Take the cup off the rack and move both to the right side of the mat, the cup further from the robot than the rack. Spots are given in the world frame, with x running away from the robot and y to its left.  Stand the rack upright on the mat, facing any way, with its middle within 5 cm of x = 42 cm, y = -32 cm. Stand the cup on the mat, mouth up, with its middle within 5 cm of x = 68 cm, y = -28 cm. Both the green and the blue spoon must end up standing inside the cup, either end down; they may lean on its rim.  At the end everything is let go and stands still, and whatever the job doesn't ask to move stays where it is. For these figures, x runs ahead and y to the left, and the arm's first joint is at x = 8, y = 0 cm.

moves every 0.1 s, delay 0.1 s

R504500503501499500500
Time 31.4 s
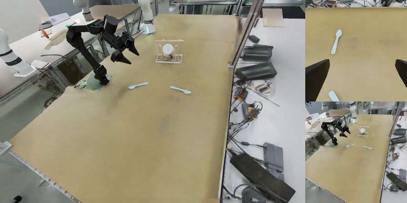C549 R464598413570563467457500410086

R508499506502499499500
R523497519507496498494
R535496529511494498494
R546498543514492499491
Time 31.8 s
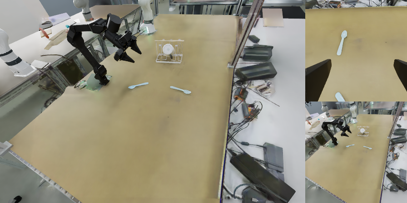C549 R472598419572565475461508408078

R549499551515491499495
R548502558516491500490
R544504561516491502500
R539506564515492503490
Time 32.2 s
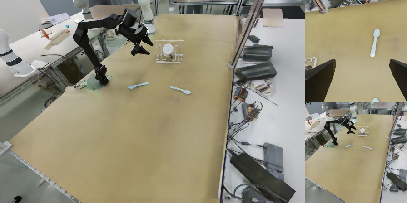C549 R491599441573568498472527408063

R535506566515492503500
R529509568514493504490
R525511570514493505500
R520513572513493506491
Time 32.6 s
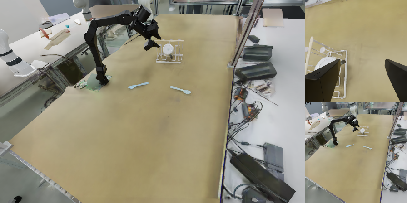C549 R504603469568571518478543412050

R516515572512493507500
R509515572511494508500
R505516572511494508500
R501516564509494507500
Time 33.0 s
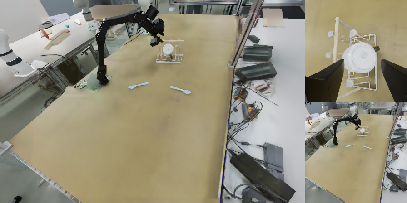C549 R508610498558573535480554418048

R498514556507495506500
R498509535504497504500
R498505521503498503500
R499501507
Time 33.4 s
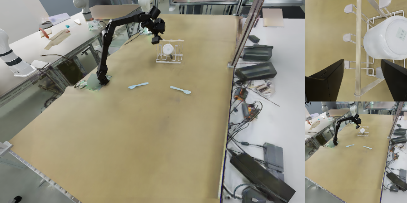C549 R508615513552574543480559421048

R500500502
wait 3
R501502503
R504505503
R510513508500501499491
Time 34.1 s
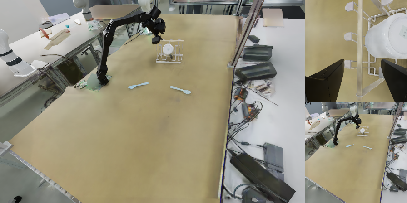C549 R508616515551574543480559422048

R515519513500501499491
R517523516500500500493
R517523514
R514517511
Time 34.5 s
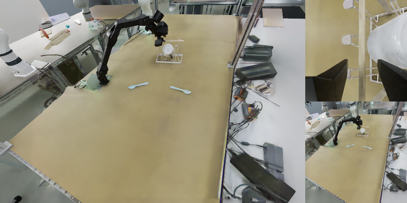C549 R514625520551574543480559422032

R511512509
R506507506
R503503503
R501501501500501499466
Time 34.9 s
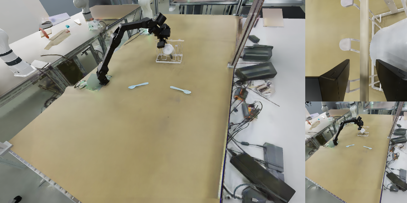C549 R517629522551574543480559422034

R501500500500501499466
R500501500500500500481
R500500499500500500492
R500500500500500500492
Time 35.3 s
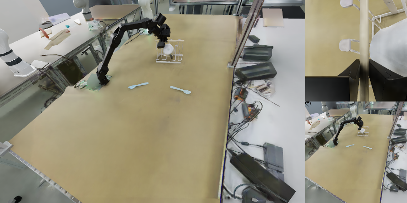C549 R517629523552574543480559422008

R500500500500500500492
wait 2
R500499500
R499498500
R498491498
R497486497
R497480487501503499492
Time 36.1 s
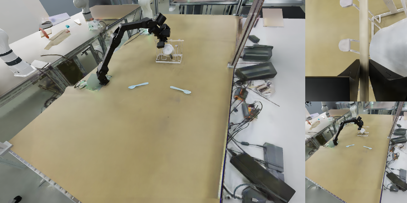C549 R516628522551575542478558422008

R498475478501505498492
R504477461501510498493
R510480448501514498493
R513486434501518499493
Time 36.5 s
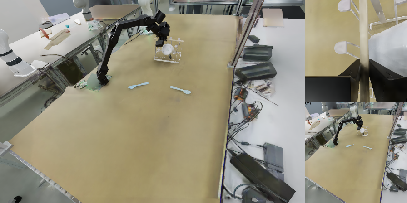C549 R517621508556575536470559425007

R514488428501520499494
R511489424500521499494
R508489423500522498494
R502490423501522498494
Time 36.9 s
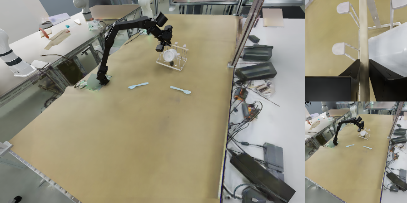C549 R522619478563575518449558436007

R499490423501522498494
R494491423500522499494
R491492423500522499494
R485491424500522498494
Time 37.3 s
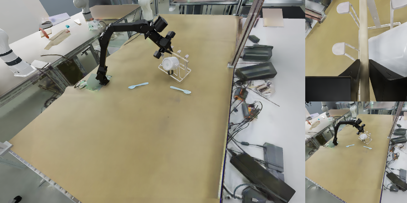C549 R520618447566575498432558455007

R482492424500522498494
R477493426500523498494
R473493428500523498494
R468494429500523499494
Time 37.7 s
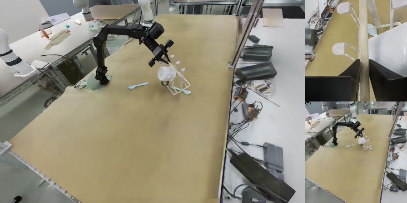C549 R510617416562575477422558479007

R465494431500523499494
R460494433500524498494
R456496435500524498494
R452497439499524498494
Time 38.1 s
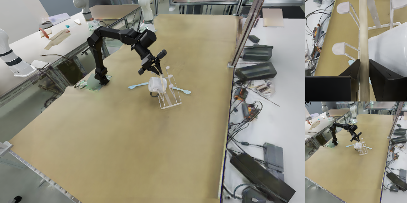C549 R495617390551575459419558505007

R449497442499524499494
R445498445500525499494
R442498448500525499494
R438499453499525498494
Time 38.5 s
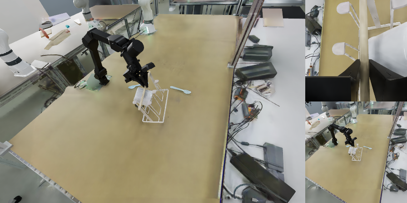C549 R473618368535575444425558532007

R435500456499525499494
R433501461499525499494
R431500465499526499494
R432502472499525499494
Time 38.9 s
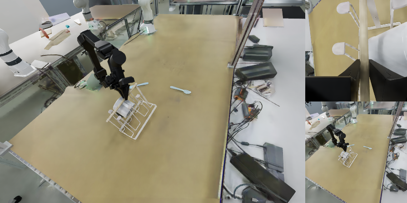C549 R446620352513575435441558556007

R436502476499523499494
R450507483499518499494
R462510487499514499494
R481513491499508500493
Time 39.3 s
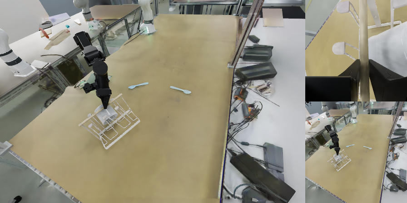C549 R425622344496574433458560568007

R494514493500504500493
R502514493
R507511492
R508509493
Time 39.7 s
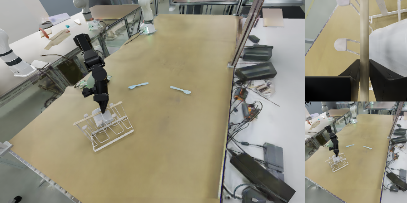C549 R424626341494573432461560569008

R506508494
R504506497
R502506500
R502505501502499500527
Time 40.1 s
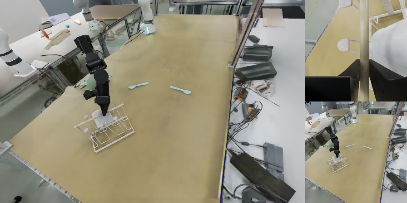C549 R426627339493572431461561569008

R501506501502499500527
R501505501502500500523
hold
hold
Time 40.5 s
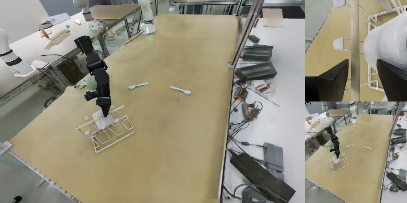C549 R426629339494574434461559570034

hold
hold
R500497503500499500500
R500495505
R496486515500499497500
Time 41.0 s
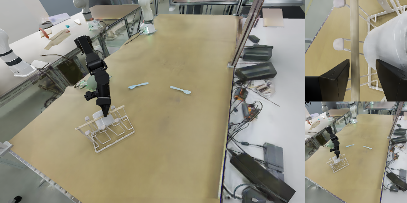C549 R426628340494574433461559570034

R492479523499499495500
R477476532499503486505
R466478538499508478505
R460487542499512471508
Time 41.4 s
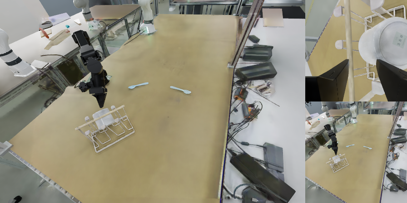C549 R418619352504574433475566571038

R462494544498513469505
R469510532500514468505
R477522520501513468500
R483539500505513469500
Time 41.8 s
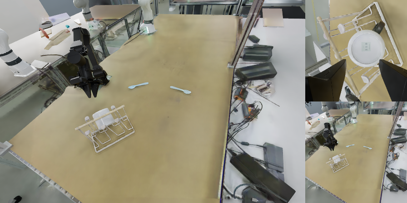C549 R405622365521567429520568571043

R485550487507513469500
R485550486508512471500
R485547492507511474500
R491530497505507483500
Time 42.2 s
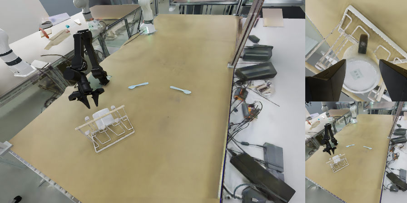C549 R398641361535563431556546569043

R495517500503504490500
R498504499501501496500
R499502500
hold
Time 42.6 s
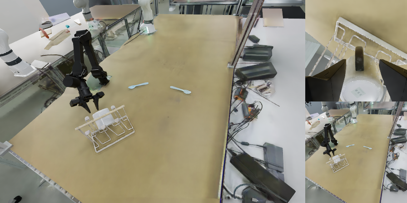C549 R397646361538562431562539569043

hold
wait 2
R501502497
R502503495
R506508487499498500500
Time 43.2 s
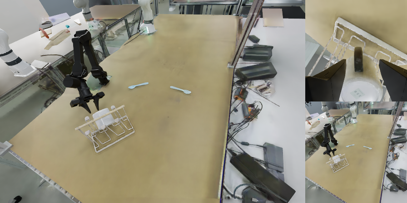C549 R398646360538562431561539569043

R509513480
R510516477499498500500
R510516478499498500500
R508514482
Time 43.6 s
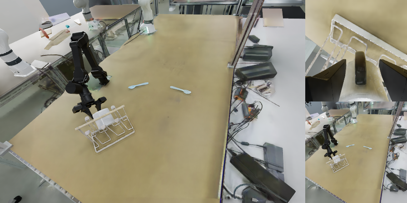C549 R402653352541561432559539571043

R507511486
R505506492
R502503496
R500501498500500500460
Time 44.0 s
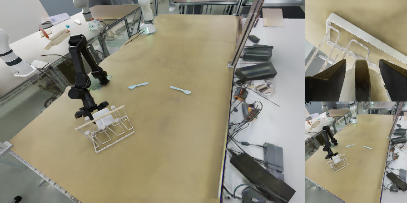C549 R404656348541561432559539571043

R500500499500500500460
R500500499500500500471
R501500500500500500487
R500500500500500500488
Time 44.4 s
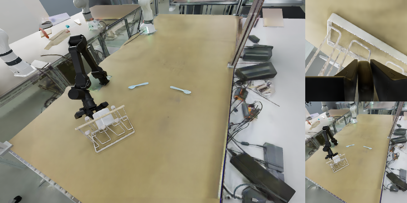C549 R404656348541561432559539571013

R500501500500500500488
R500499500
R500498501
R498494504
R496489507
R493482513
R491477517499501500490
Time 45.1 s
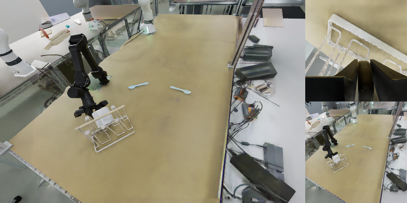C549 R402653351540562433559538571013

R488472521499503500490
R486469523500503500490
R486465527500503500490
R487462529499504500490
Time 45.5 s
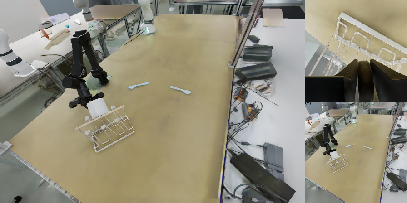C549 R396641360537562431562538568013

R498468528496498505490
R509474525494492509490
R527483518490482516490
R540488514487475520490
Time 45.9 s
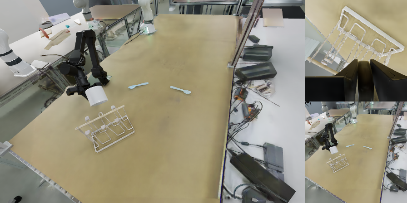C549 R400631370538562431550549571013

R548492514484470523490
R549493515483469523490
R549494517480468523490
R549493518479468522490
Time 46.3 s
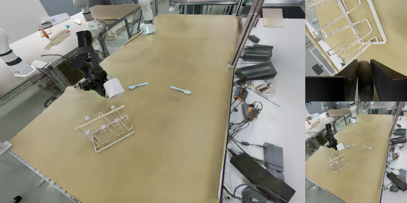C549 R420629376548560436497574568013

R549493511476470520490
R548493503473472518490
R549494492468476516490
R551496485466478515490
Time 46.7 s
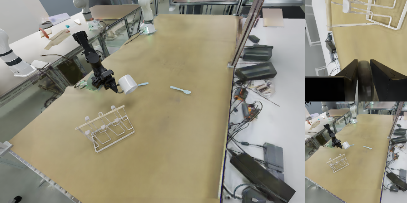C549 R439627378559552438455585528013

R552497485464480514490
R552497488462482513490
R553498498461483512490
R551499504460485512490
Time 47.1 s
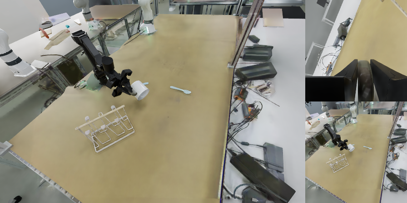C549 R461627374569530434439574471013

R547499506462489511490
R545498506463492509490
R542492489469497506490
R539488473474502504490
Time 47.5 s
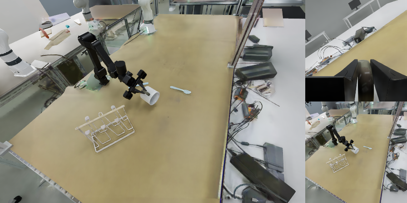C549 R480628375575508435438540433013

R536485452479507502490
R534487441482510501490
R529489434484512501490
R526493434484513501490
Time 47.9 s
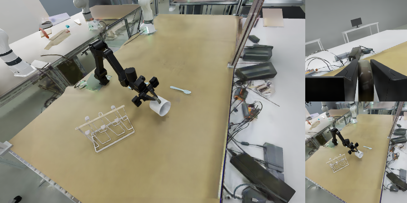C549 R494625353567493426429521433013

R519499436484513502490
R514503437484514502490
R509508445487512502490
R507511453489511501490
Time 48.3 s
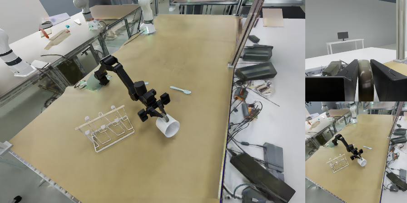C549 R500629328553479418417505445013

R506516467493507501490
R508518479496504500490
R506515488
R504511494
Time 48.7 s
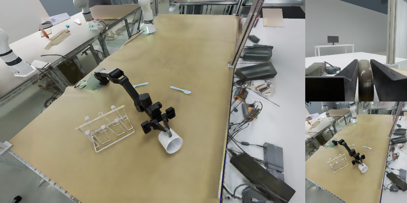C549 R503637318548475416413501450013

R501504498
R500503499
R500502499
R499503499
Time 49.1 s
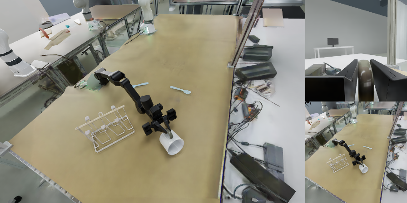C549 R503637318548473416413502450013

R499502499
R499502499
R500503500
R500503500
R500503500
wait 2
R500503501500500501509
R500505501
R496506508
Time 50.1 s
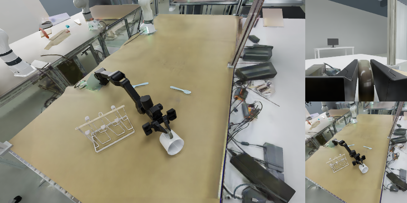C549 R503637318548472417413501450014

R492510514501500501500
R487513522504500502509
R485515528506500503500
R483519529509500505500
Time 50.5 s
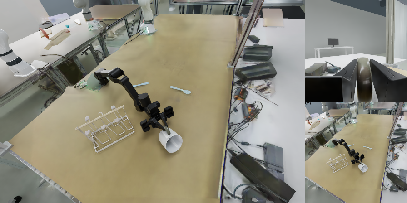C549 R499639326548475416413502450015

R484522527511499507500
R485526525513499508500
R486526523514500508500
R488524521515500509500
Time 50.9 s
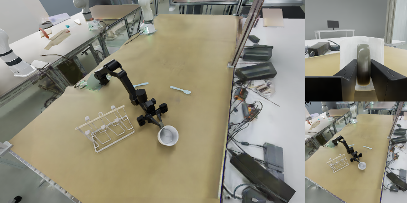C549 R492651336550498414414500450015

R490524519516500509500
R492520514514500508500
R495515509511500506500
R497508504507500503500
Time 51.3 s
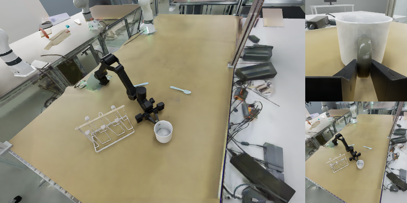C549 R489659343549520415414500450015

R499505503504500502500
R499504501502500501521
R499502501501500500522
R500500500500500500511
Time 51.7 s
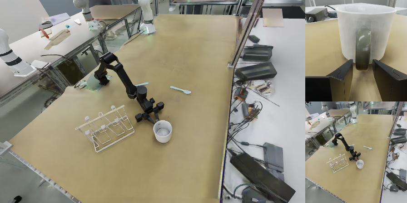C549 R488662343549525416413500450039

R501496499
R501496499
R501496500
R501497500
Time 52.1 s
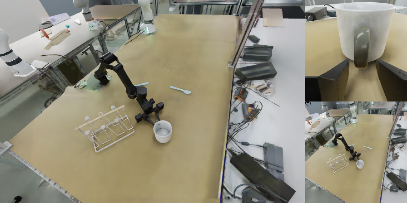C549 R488662343549525416413500450035

hold
hold
hold
R499498502
R497496504
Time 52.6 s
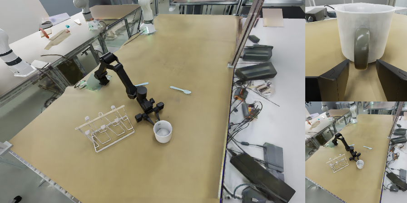C549 R488661343549524416413501450035

R495489513
R493484522500499500500
R502477531500495499505
R512475537500491499505
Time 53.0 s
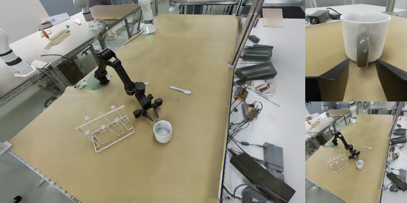C549 R487655351551524417415500448036

R525474544501487499507
R533475547501484499505
R533486549503483506505
R530496550504483514500
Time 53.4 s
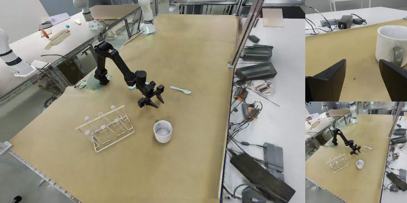C549 R499645369566526430427502432043

R519510552505482525500
R509519553506482532500
R495522556507481536500
R485520558507480537500
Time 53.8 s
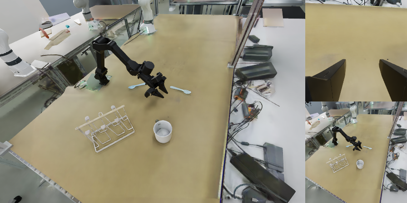C549 R503651390564559450449483415043

R473517558507479537500
R466515558507479536500
R458513555508479536500
R454511552508479535500
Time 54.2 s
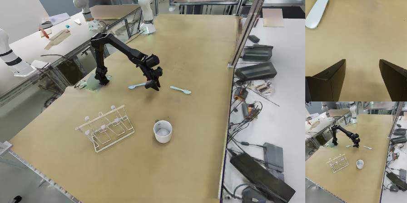C549 R490657413537589473488476404043

R450503548509480533500
R447498545509481532500
R452492537508484528500
R457489529507486524500
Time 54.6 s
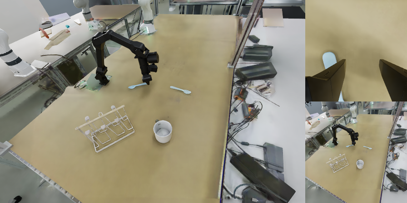C549 R470656431499599490522490403043

R472491518504491515500
R484495509502495508500
R495498504501498503500
R499499501
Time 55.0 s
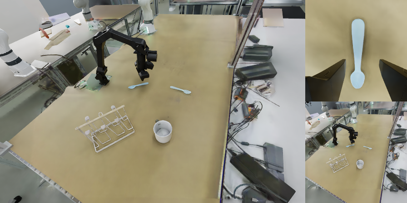C549 R463654436485599493531498405043

hold
hold
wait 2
R499504500
R499507500
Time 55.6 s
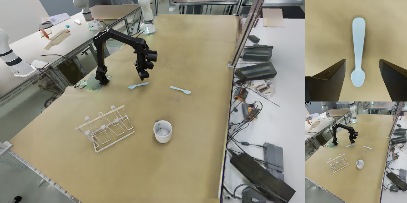C549 R462654436485599494531499405043

R496518500500500500491
R495526500500500500491
R494529500500500500492
R494527500
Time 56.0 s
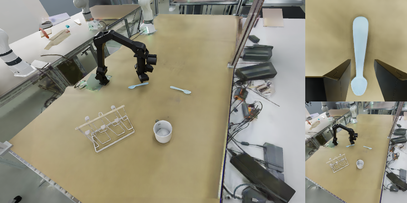C549 R461663436485599494531499405034

R496521500
R498514500
R499507500
R499504500
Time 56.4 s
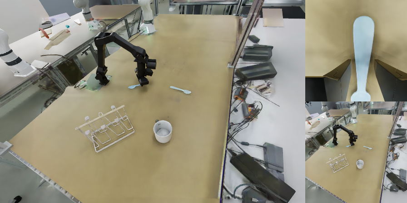C549 R459669436485599494531499405029

R499502500500500500471
R499502500500500500471
R500502499500500501484
R499499500499500500487
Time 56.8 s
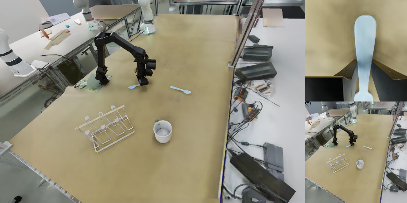C549 R459669437485599495531500405014

R499499501500500500487
R499500500500500500487
hold
hold
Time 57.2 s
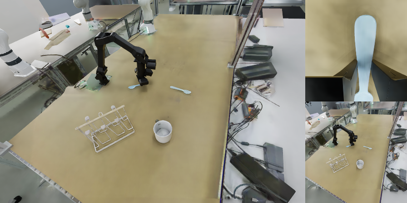C549 R459669437485599494531499405014

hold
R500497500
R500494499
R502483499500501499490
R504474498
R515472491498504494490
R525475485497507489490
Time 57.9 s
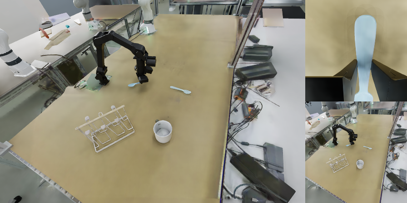C549 R461660435487599494529498404013

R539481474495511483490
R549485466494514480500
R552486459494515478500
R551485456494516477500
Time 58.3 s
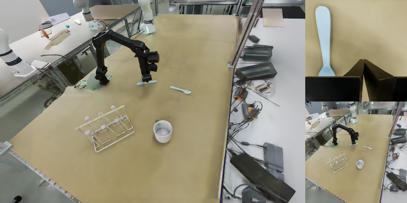C549 R479654423511598487510486401000

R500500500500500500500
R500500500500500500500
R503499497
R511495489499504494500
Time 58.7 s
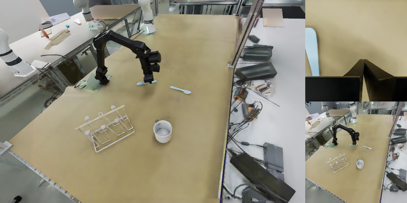C549 R485652417520597484502483401000

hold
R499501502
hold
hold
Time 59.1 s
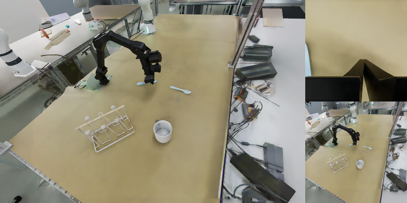C549 R484652418519597483502483402000

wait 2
R499501505501499502514
R499502509502498504508
R495503528505496511526
R492504542507494517515
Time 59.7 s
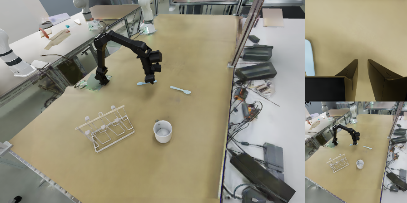C549 R484653422513598486506485401015

R487502549507493521528
R484501547507494522514
R488498532504496515510
R493498518502498508500
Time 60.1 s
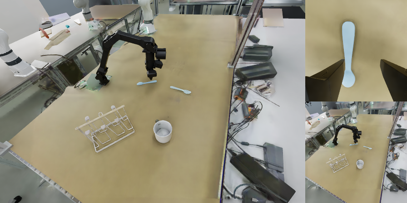C549 R478653441486599496517498401046

R498500506
hold
hold
hold
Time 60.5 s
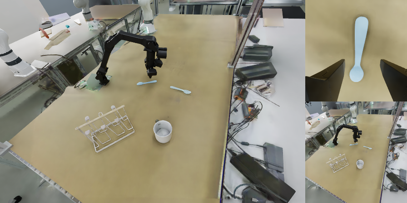C549 R478653442484599496517499402046

hold
R499503500
R499507501500501500500
R497518500500503500489
R495527500501505500489
R494530501501504501495
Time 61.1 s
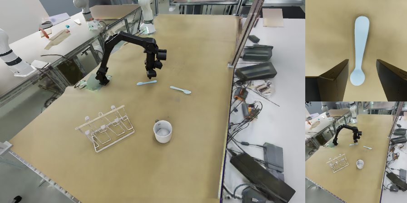C549 R477660442484599496514498401033

R494527501500504500500
R496521501
R497515500
R500508500
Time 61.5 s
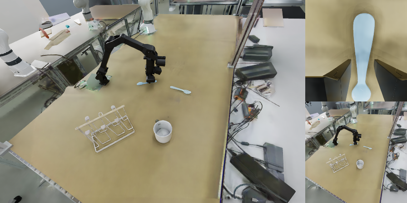C549 R475668442484599497510498400030

R499504500
R499502500500500501471
R499502500500500501471
R500501499500500500485
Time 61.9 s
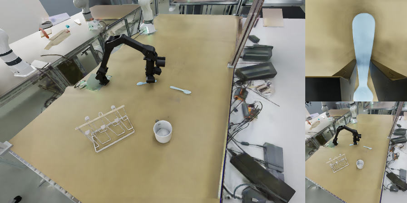C549 R475669443484599498510499401014

R499501500500499500487
R499501499500500500487
R500501499500500500487
hold
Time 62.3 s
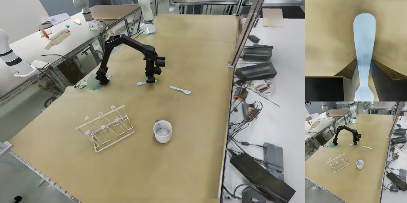C549 R475669443484599498510499401014

hold
R499497499
R500494499
R502484498
R504474498500501499490
R513472491499503494490
R522475483498506489490
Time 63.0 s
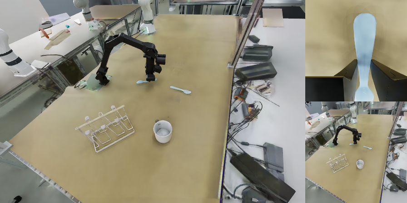C549 R477661441486599497509498400014

R535481470496509482490
R543486461495511478490
R546486454494513477490
R545483451494513477490
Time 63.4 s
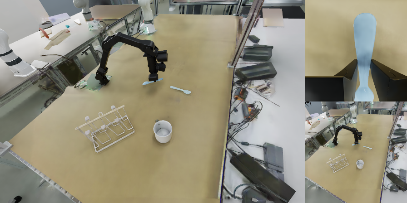C549 R492655426512599491493491401014

R541479448493513477490
R537476447493513477490
R533473445493513477490
R530472445492512478490
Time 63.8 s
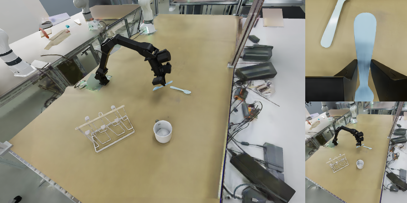C549 R507647404539589477471488405014

R526473443492512479490
R523475441492513479490
R518475439492513479490
R515474439492512479490
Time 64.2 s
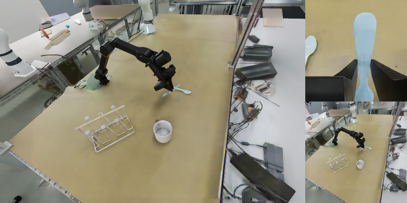C549 R517638380557571458451488414014

R509472438491512480490
R504472439491512480490
R498469440491512480490
R493469442491512481490
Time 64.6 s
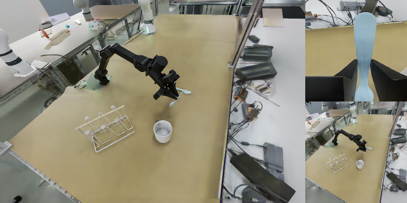C549 R519627355565548440435494424014

R485473447492511485490
R478478450493511488490
R472486456496509493490
R469492460498509497490
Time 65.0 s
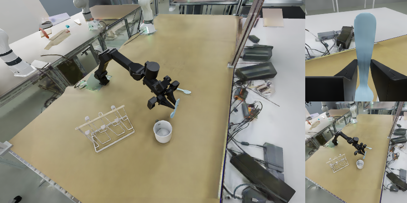C549 R511619335561531427423499436014

R470497468499507499490
R473497473499506499490
R484498484500503500490
R492497491500502500490
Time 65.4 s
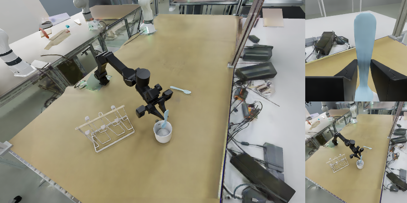C549 R499618323554530421417500444014

R498496498
hold
hold
R501498501
R501498501
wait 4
R500504499501500500490
R500510498
R501524496504499499490
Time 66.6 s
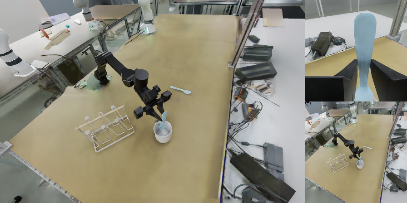C549 R499619322553530421417500444014

R501538494507499498490
R500546492509499498490
R499547492509500499490
R500537495506500499490
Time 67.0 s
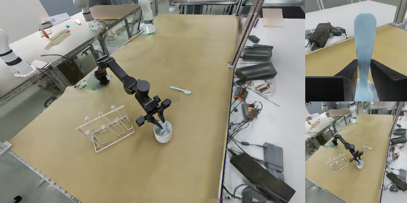C549 R499636319555537425418508444014

R501529497504500500490
R501516499
R501509500
R500504500500500500519
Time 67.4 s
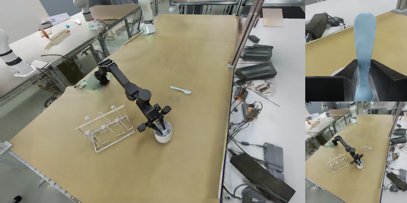C549 R499643318555539426417510444013

R500503501500500500519
R500503501500499500518
R500503501
hold
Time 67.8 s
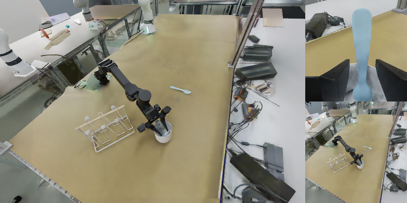C549 R499644319555539426418510444032

hold
hold
hold
hold
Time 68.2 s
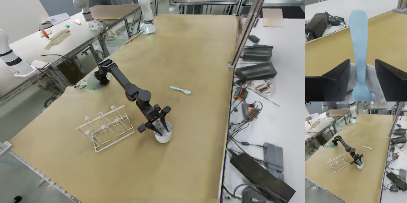C549 R499644319555539426418510444032

R499499502
R498496503
R494486510
R491480518
R498473529500497499505
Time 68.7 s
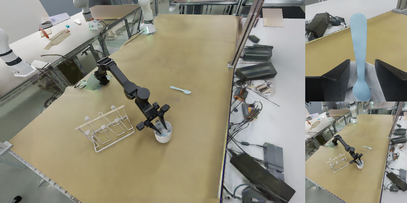C549 R496639323555539427418510443032

R506469535500495499505
R519468542499492499510
R527466546499490499506
R529475547496487504506
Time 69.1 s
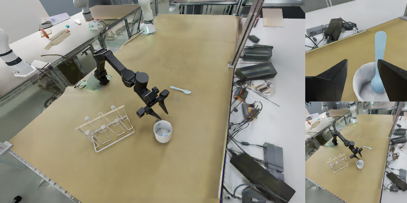C549 R503626338563538432424511436043

R527482545493486508500
R522497539487484517500
R519508534483482524500
R517515532479480529500
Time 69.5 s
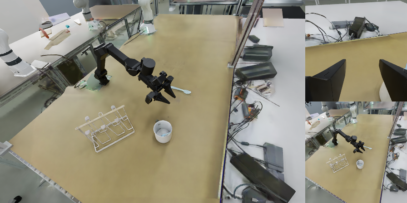C549 R513624355569542441442485420043

R516517531477478530500
R514520532477477529500
R513518532478476528500
R512518532478475528500
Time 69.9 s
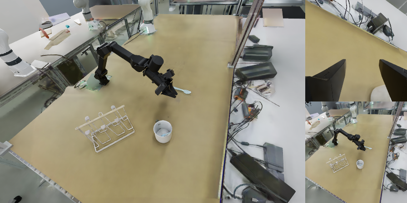C549 R518631368568553450484444419043

R511518533477474527500
R509517532477474526500
R508518532478473526500
R506517532478472525500
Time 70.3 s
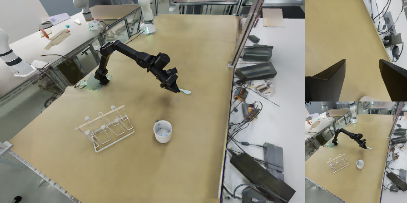C549 R522638382564564457536426443043

R505516532479471524500
R504515532479470524500
R503515533479469523500
R502514533480468522500
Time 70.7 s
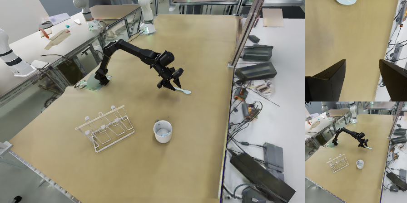C549 R524644395558573464575434489043

R501514533480468522500
R499514532481467522500
R498513531481467521500
R497513531482466520500
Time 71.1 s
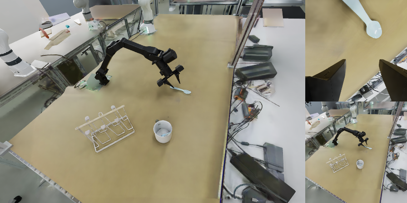C549 R523650408551580470583463541043

R496512531482466519500
R496510527485470517500
R496508523487473515500
R498505514492483509500
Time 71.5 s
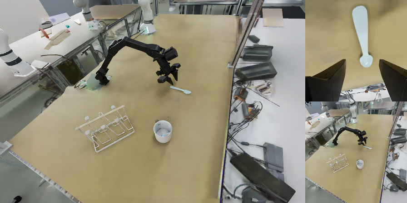C549 R521654419543586473562493578043

R499503508495490505500
R499502503499497502500
hold
hold
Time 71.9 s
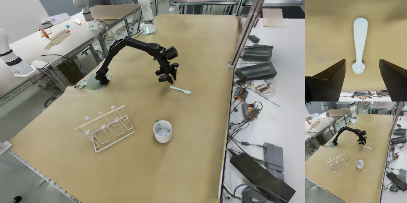C549 R521655421542587473555499584043

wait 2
R502503499
R503506498
R507515495500500500491
R510523493500500500491
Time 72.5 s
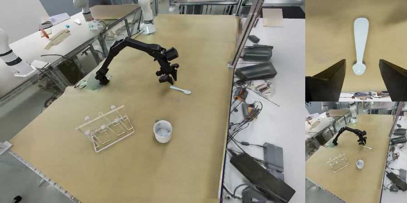C549 R522657420542587473555499583039

R511527492500500500492
R510524493
R508517494
R506512496
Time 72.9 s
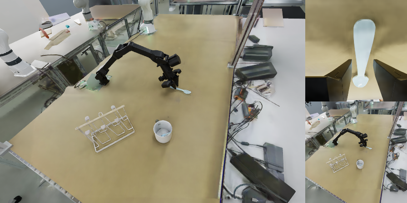C549 R526667417542587473556499583029

R503506497
R502503498
R501502499500500500471
R500502500500500500471
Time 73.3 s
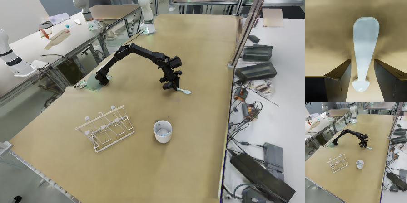C549 R527668416542586473556499583016

R499503500500500500485
R499502500500500500487
R499502501500500501487
R500502501500500501487
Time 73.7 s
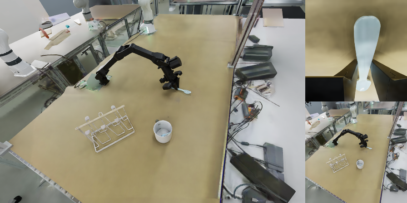C549 R527668416542586472556499583014

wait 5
R500502501
R500498501
R500494500
R500482499501501499490
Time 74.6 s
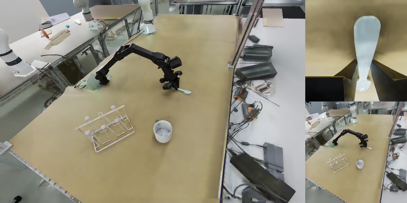C549 R527668416542587473556499583014

R500470498501503498490
R501465489504511494490
R502465482508519490490
R502473474512529485490
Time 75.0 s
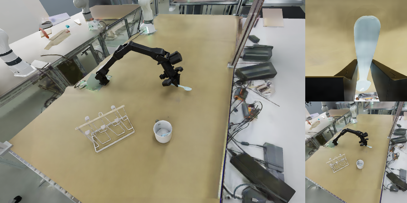C549 R527657413544585472566491575014

R504478470515534482490
R503481468517536480490
R502480467518536479490
R500481466518536478490
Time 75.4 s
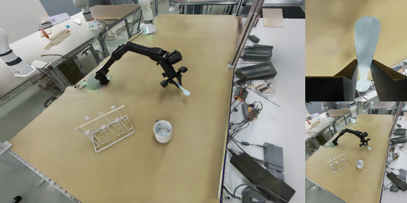C549 R529650401550580467586459530014

R500480466519535478490
R499480466519534477490
R497479465519534476490
R496479465520533476490
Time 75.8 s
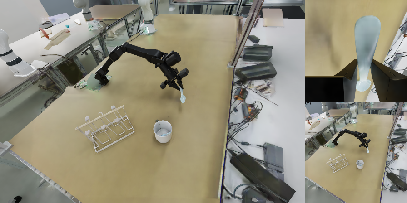C549 R529644388556572460570433476014

R495479466520532476490
R493477465520532475490
R493477465520532473490
R491477466521531473490
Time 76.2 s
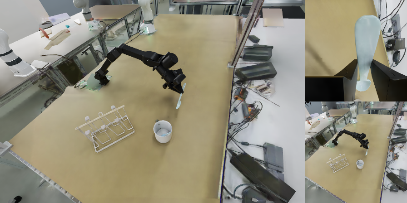C549 R526636374560565453524429434014

R490477466521530472490
R489477466521528471490
R488477466521528471490
R487476467521527470490
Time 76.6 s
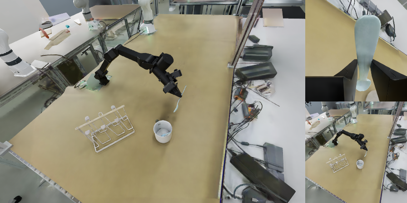C549 R523628361562556445469453417014

R486475467520526470490
R481478465517523473490
R477481465515521477490
R471487462509516485490
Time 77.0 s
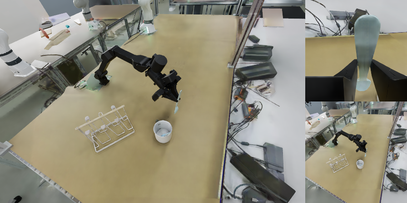C549 R516621347561548436431491428014

R467490460504513492490
R468494463501510497490
R471494468500508498490
R481496480500505499490
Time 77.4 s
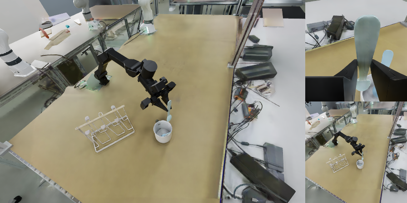C549 R503619332554546429420500439014

R488497488
R496497495
R498498498
R499497499
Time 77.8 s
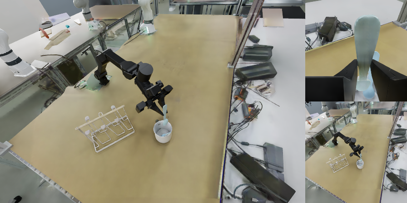C549 R501619329553546428419500441014

R499497499
R499496499
R499496499
R499497499
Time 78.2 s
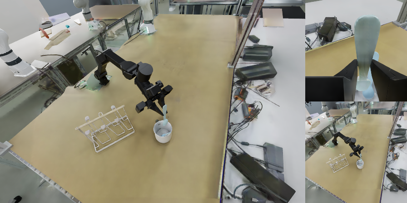C549 R501618329553546428419500441014

hold
hold
hold
hold
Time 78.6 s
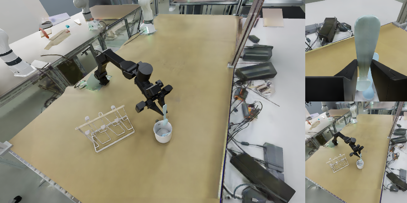C549 R501618329553546428419500441014

R501506500500500501490
R502510500500500502490
R504525499500501504490
R506538498500501506490
R508544498500501507490
R508546498500500508490
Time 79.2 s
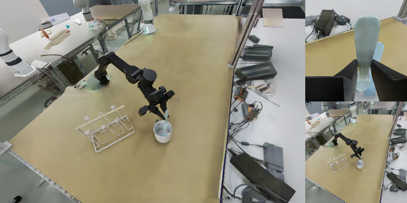C549 R503631329549549428419494442013

R505536498499500505490
R504528499499500503490
R501515499
R500507500
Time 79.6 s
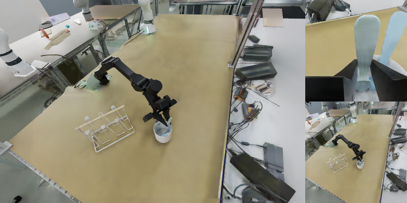C549 R505643329546551428420489441013

R500504500500500500520
R500503500500500500520
R499503500501500500518
hold
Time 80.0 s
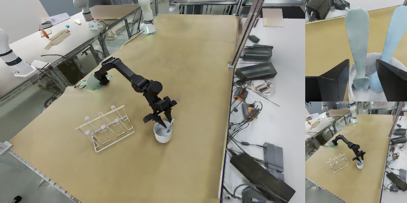C549 R504644329546551428420489441034

hold
hold
hold
hold
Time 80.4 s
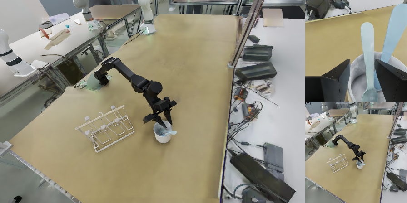C549 R504644329546552428420489442032

hold
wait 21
R500497502
R498494503
R495487510
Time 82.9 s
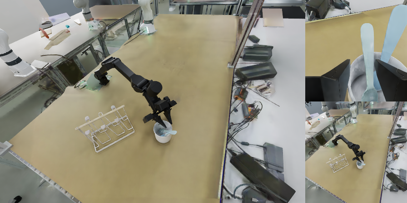C549 R504643329546551428420490442032

R492481516
R492471525500499500508
R494464531500498500508
R497460538500497501518
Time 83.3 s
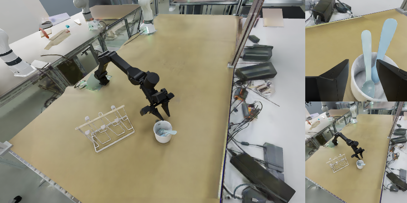C549 R501632338547551428421490440041

R500458542500496501513
R501464540500495500513
R500470535500496500500
R499483522
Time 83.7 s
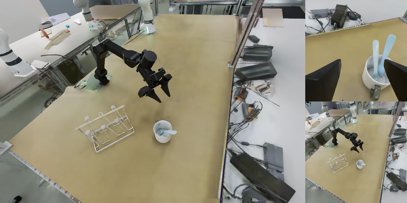C549 R502616354552551431424490435059

R499491512
R499497504
hold
hold
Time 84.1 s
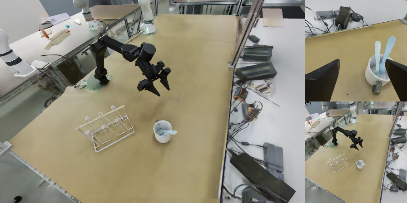C549 R502613357552551431425489435059

hold
hold
hold
hold
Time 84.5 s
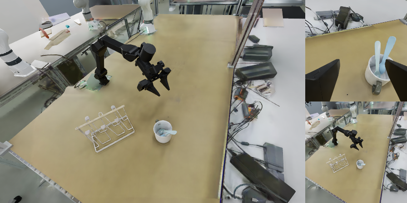C549 R502613357552551431425489435059

hold
hold
hold
hold
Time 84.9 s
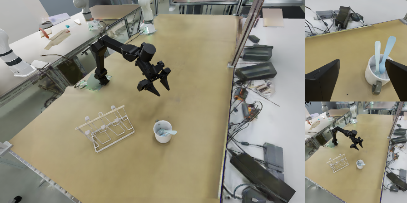C549 R502613357551551431425489435059

hold
hold
hold
hold
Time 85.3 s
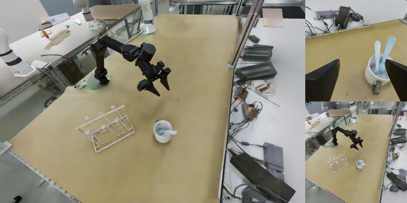C549 R502613357551551431425489435059

done
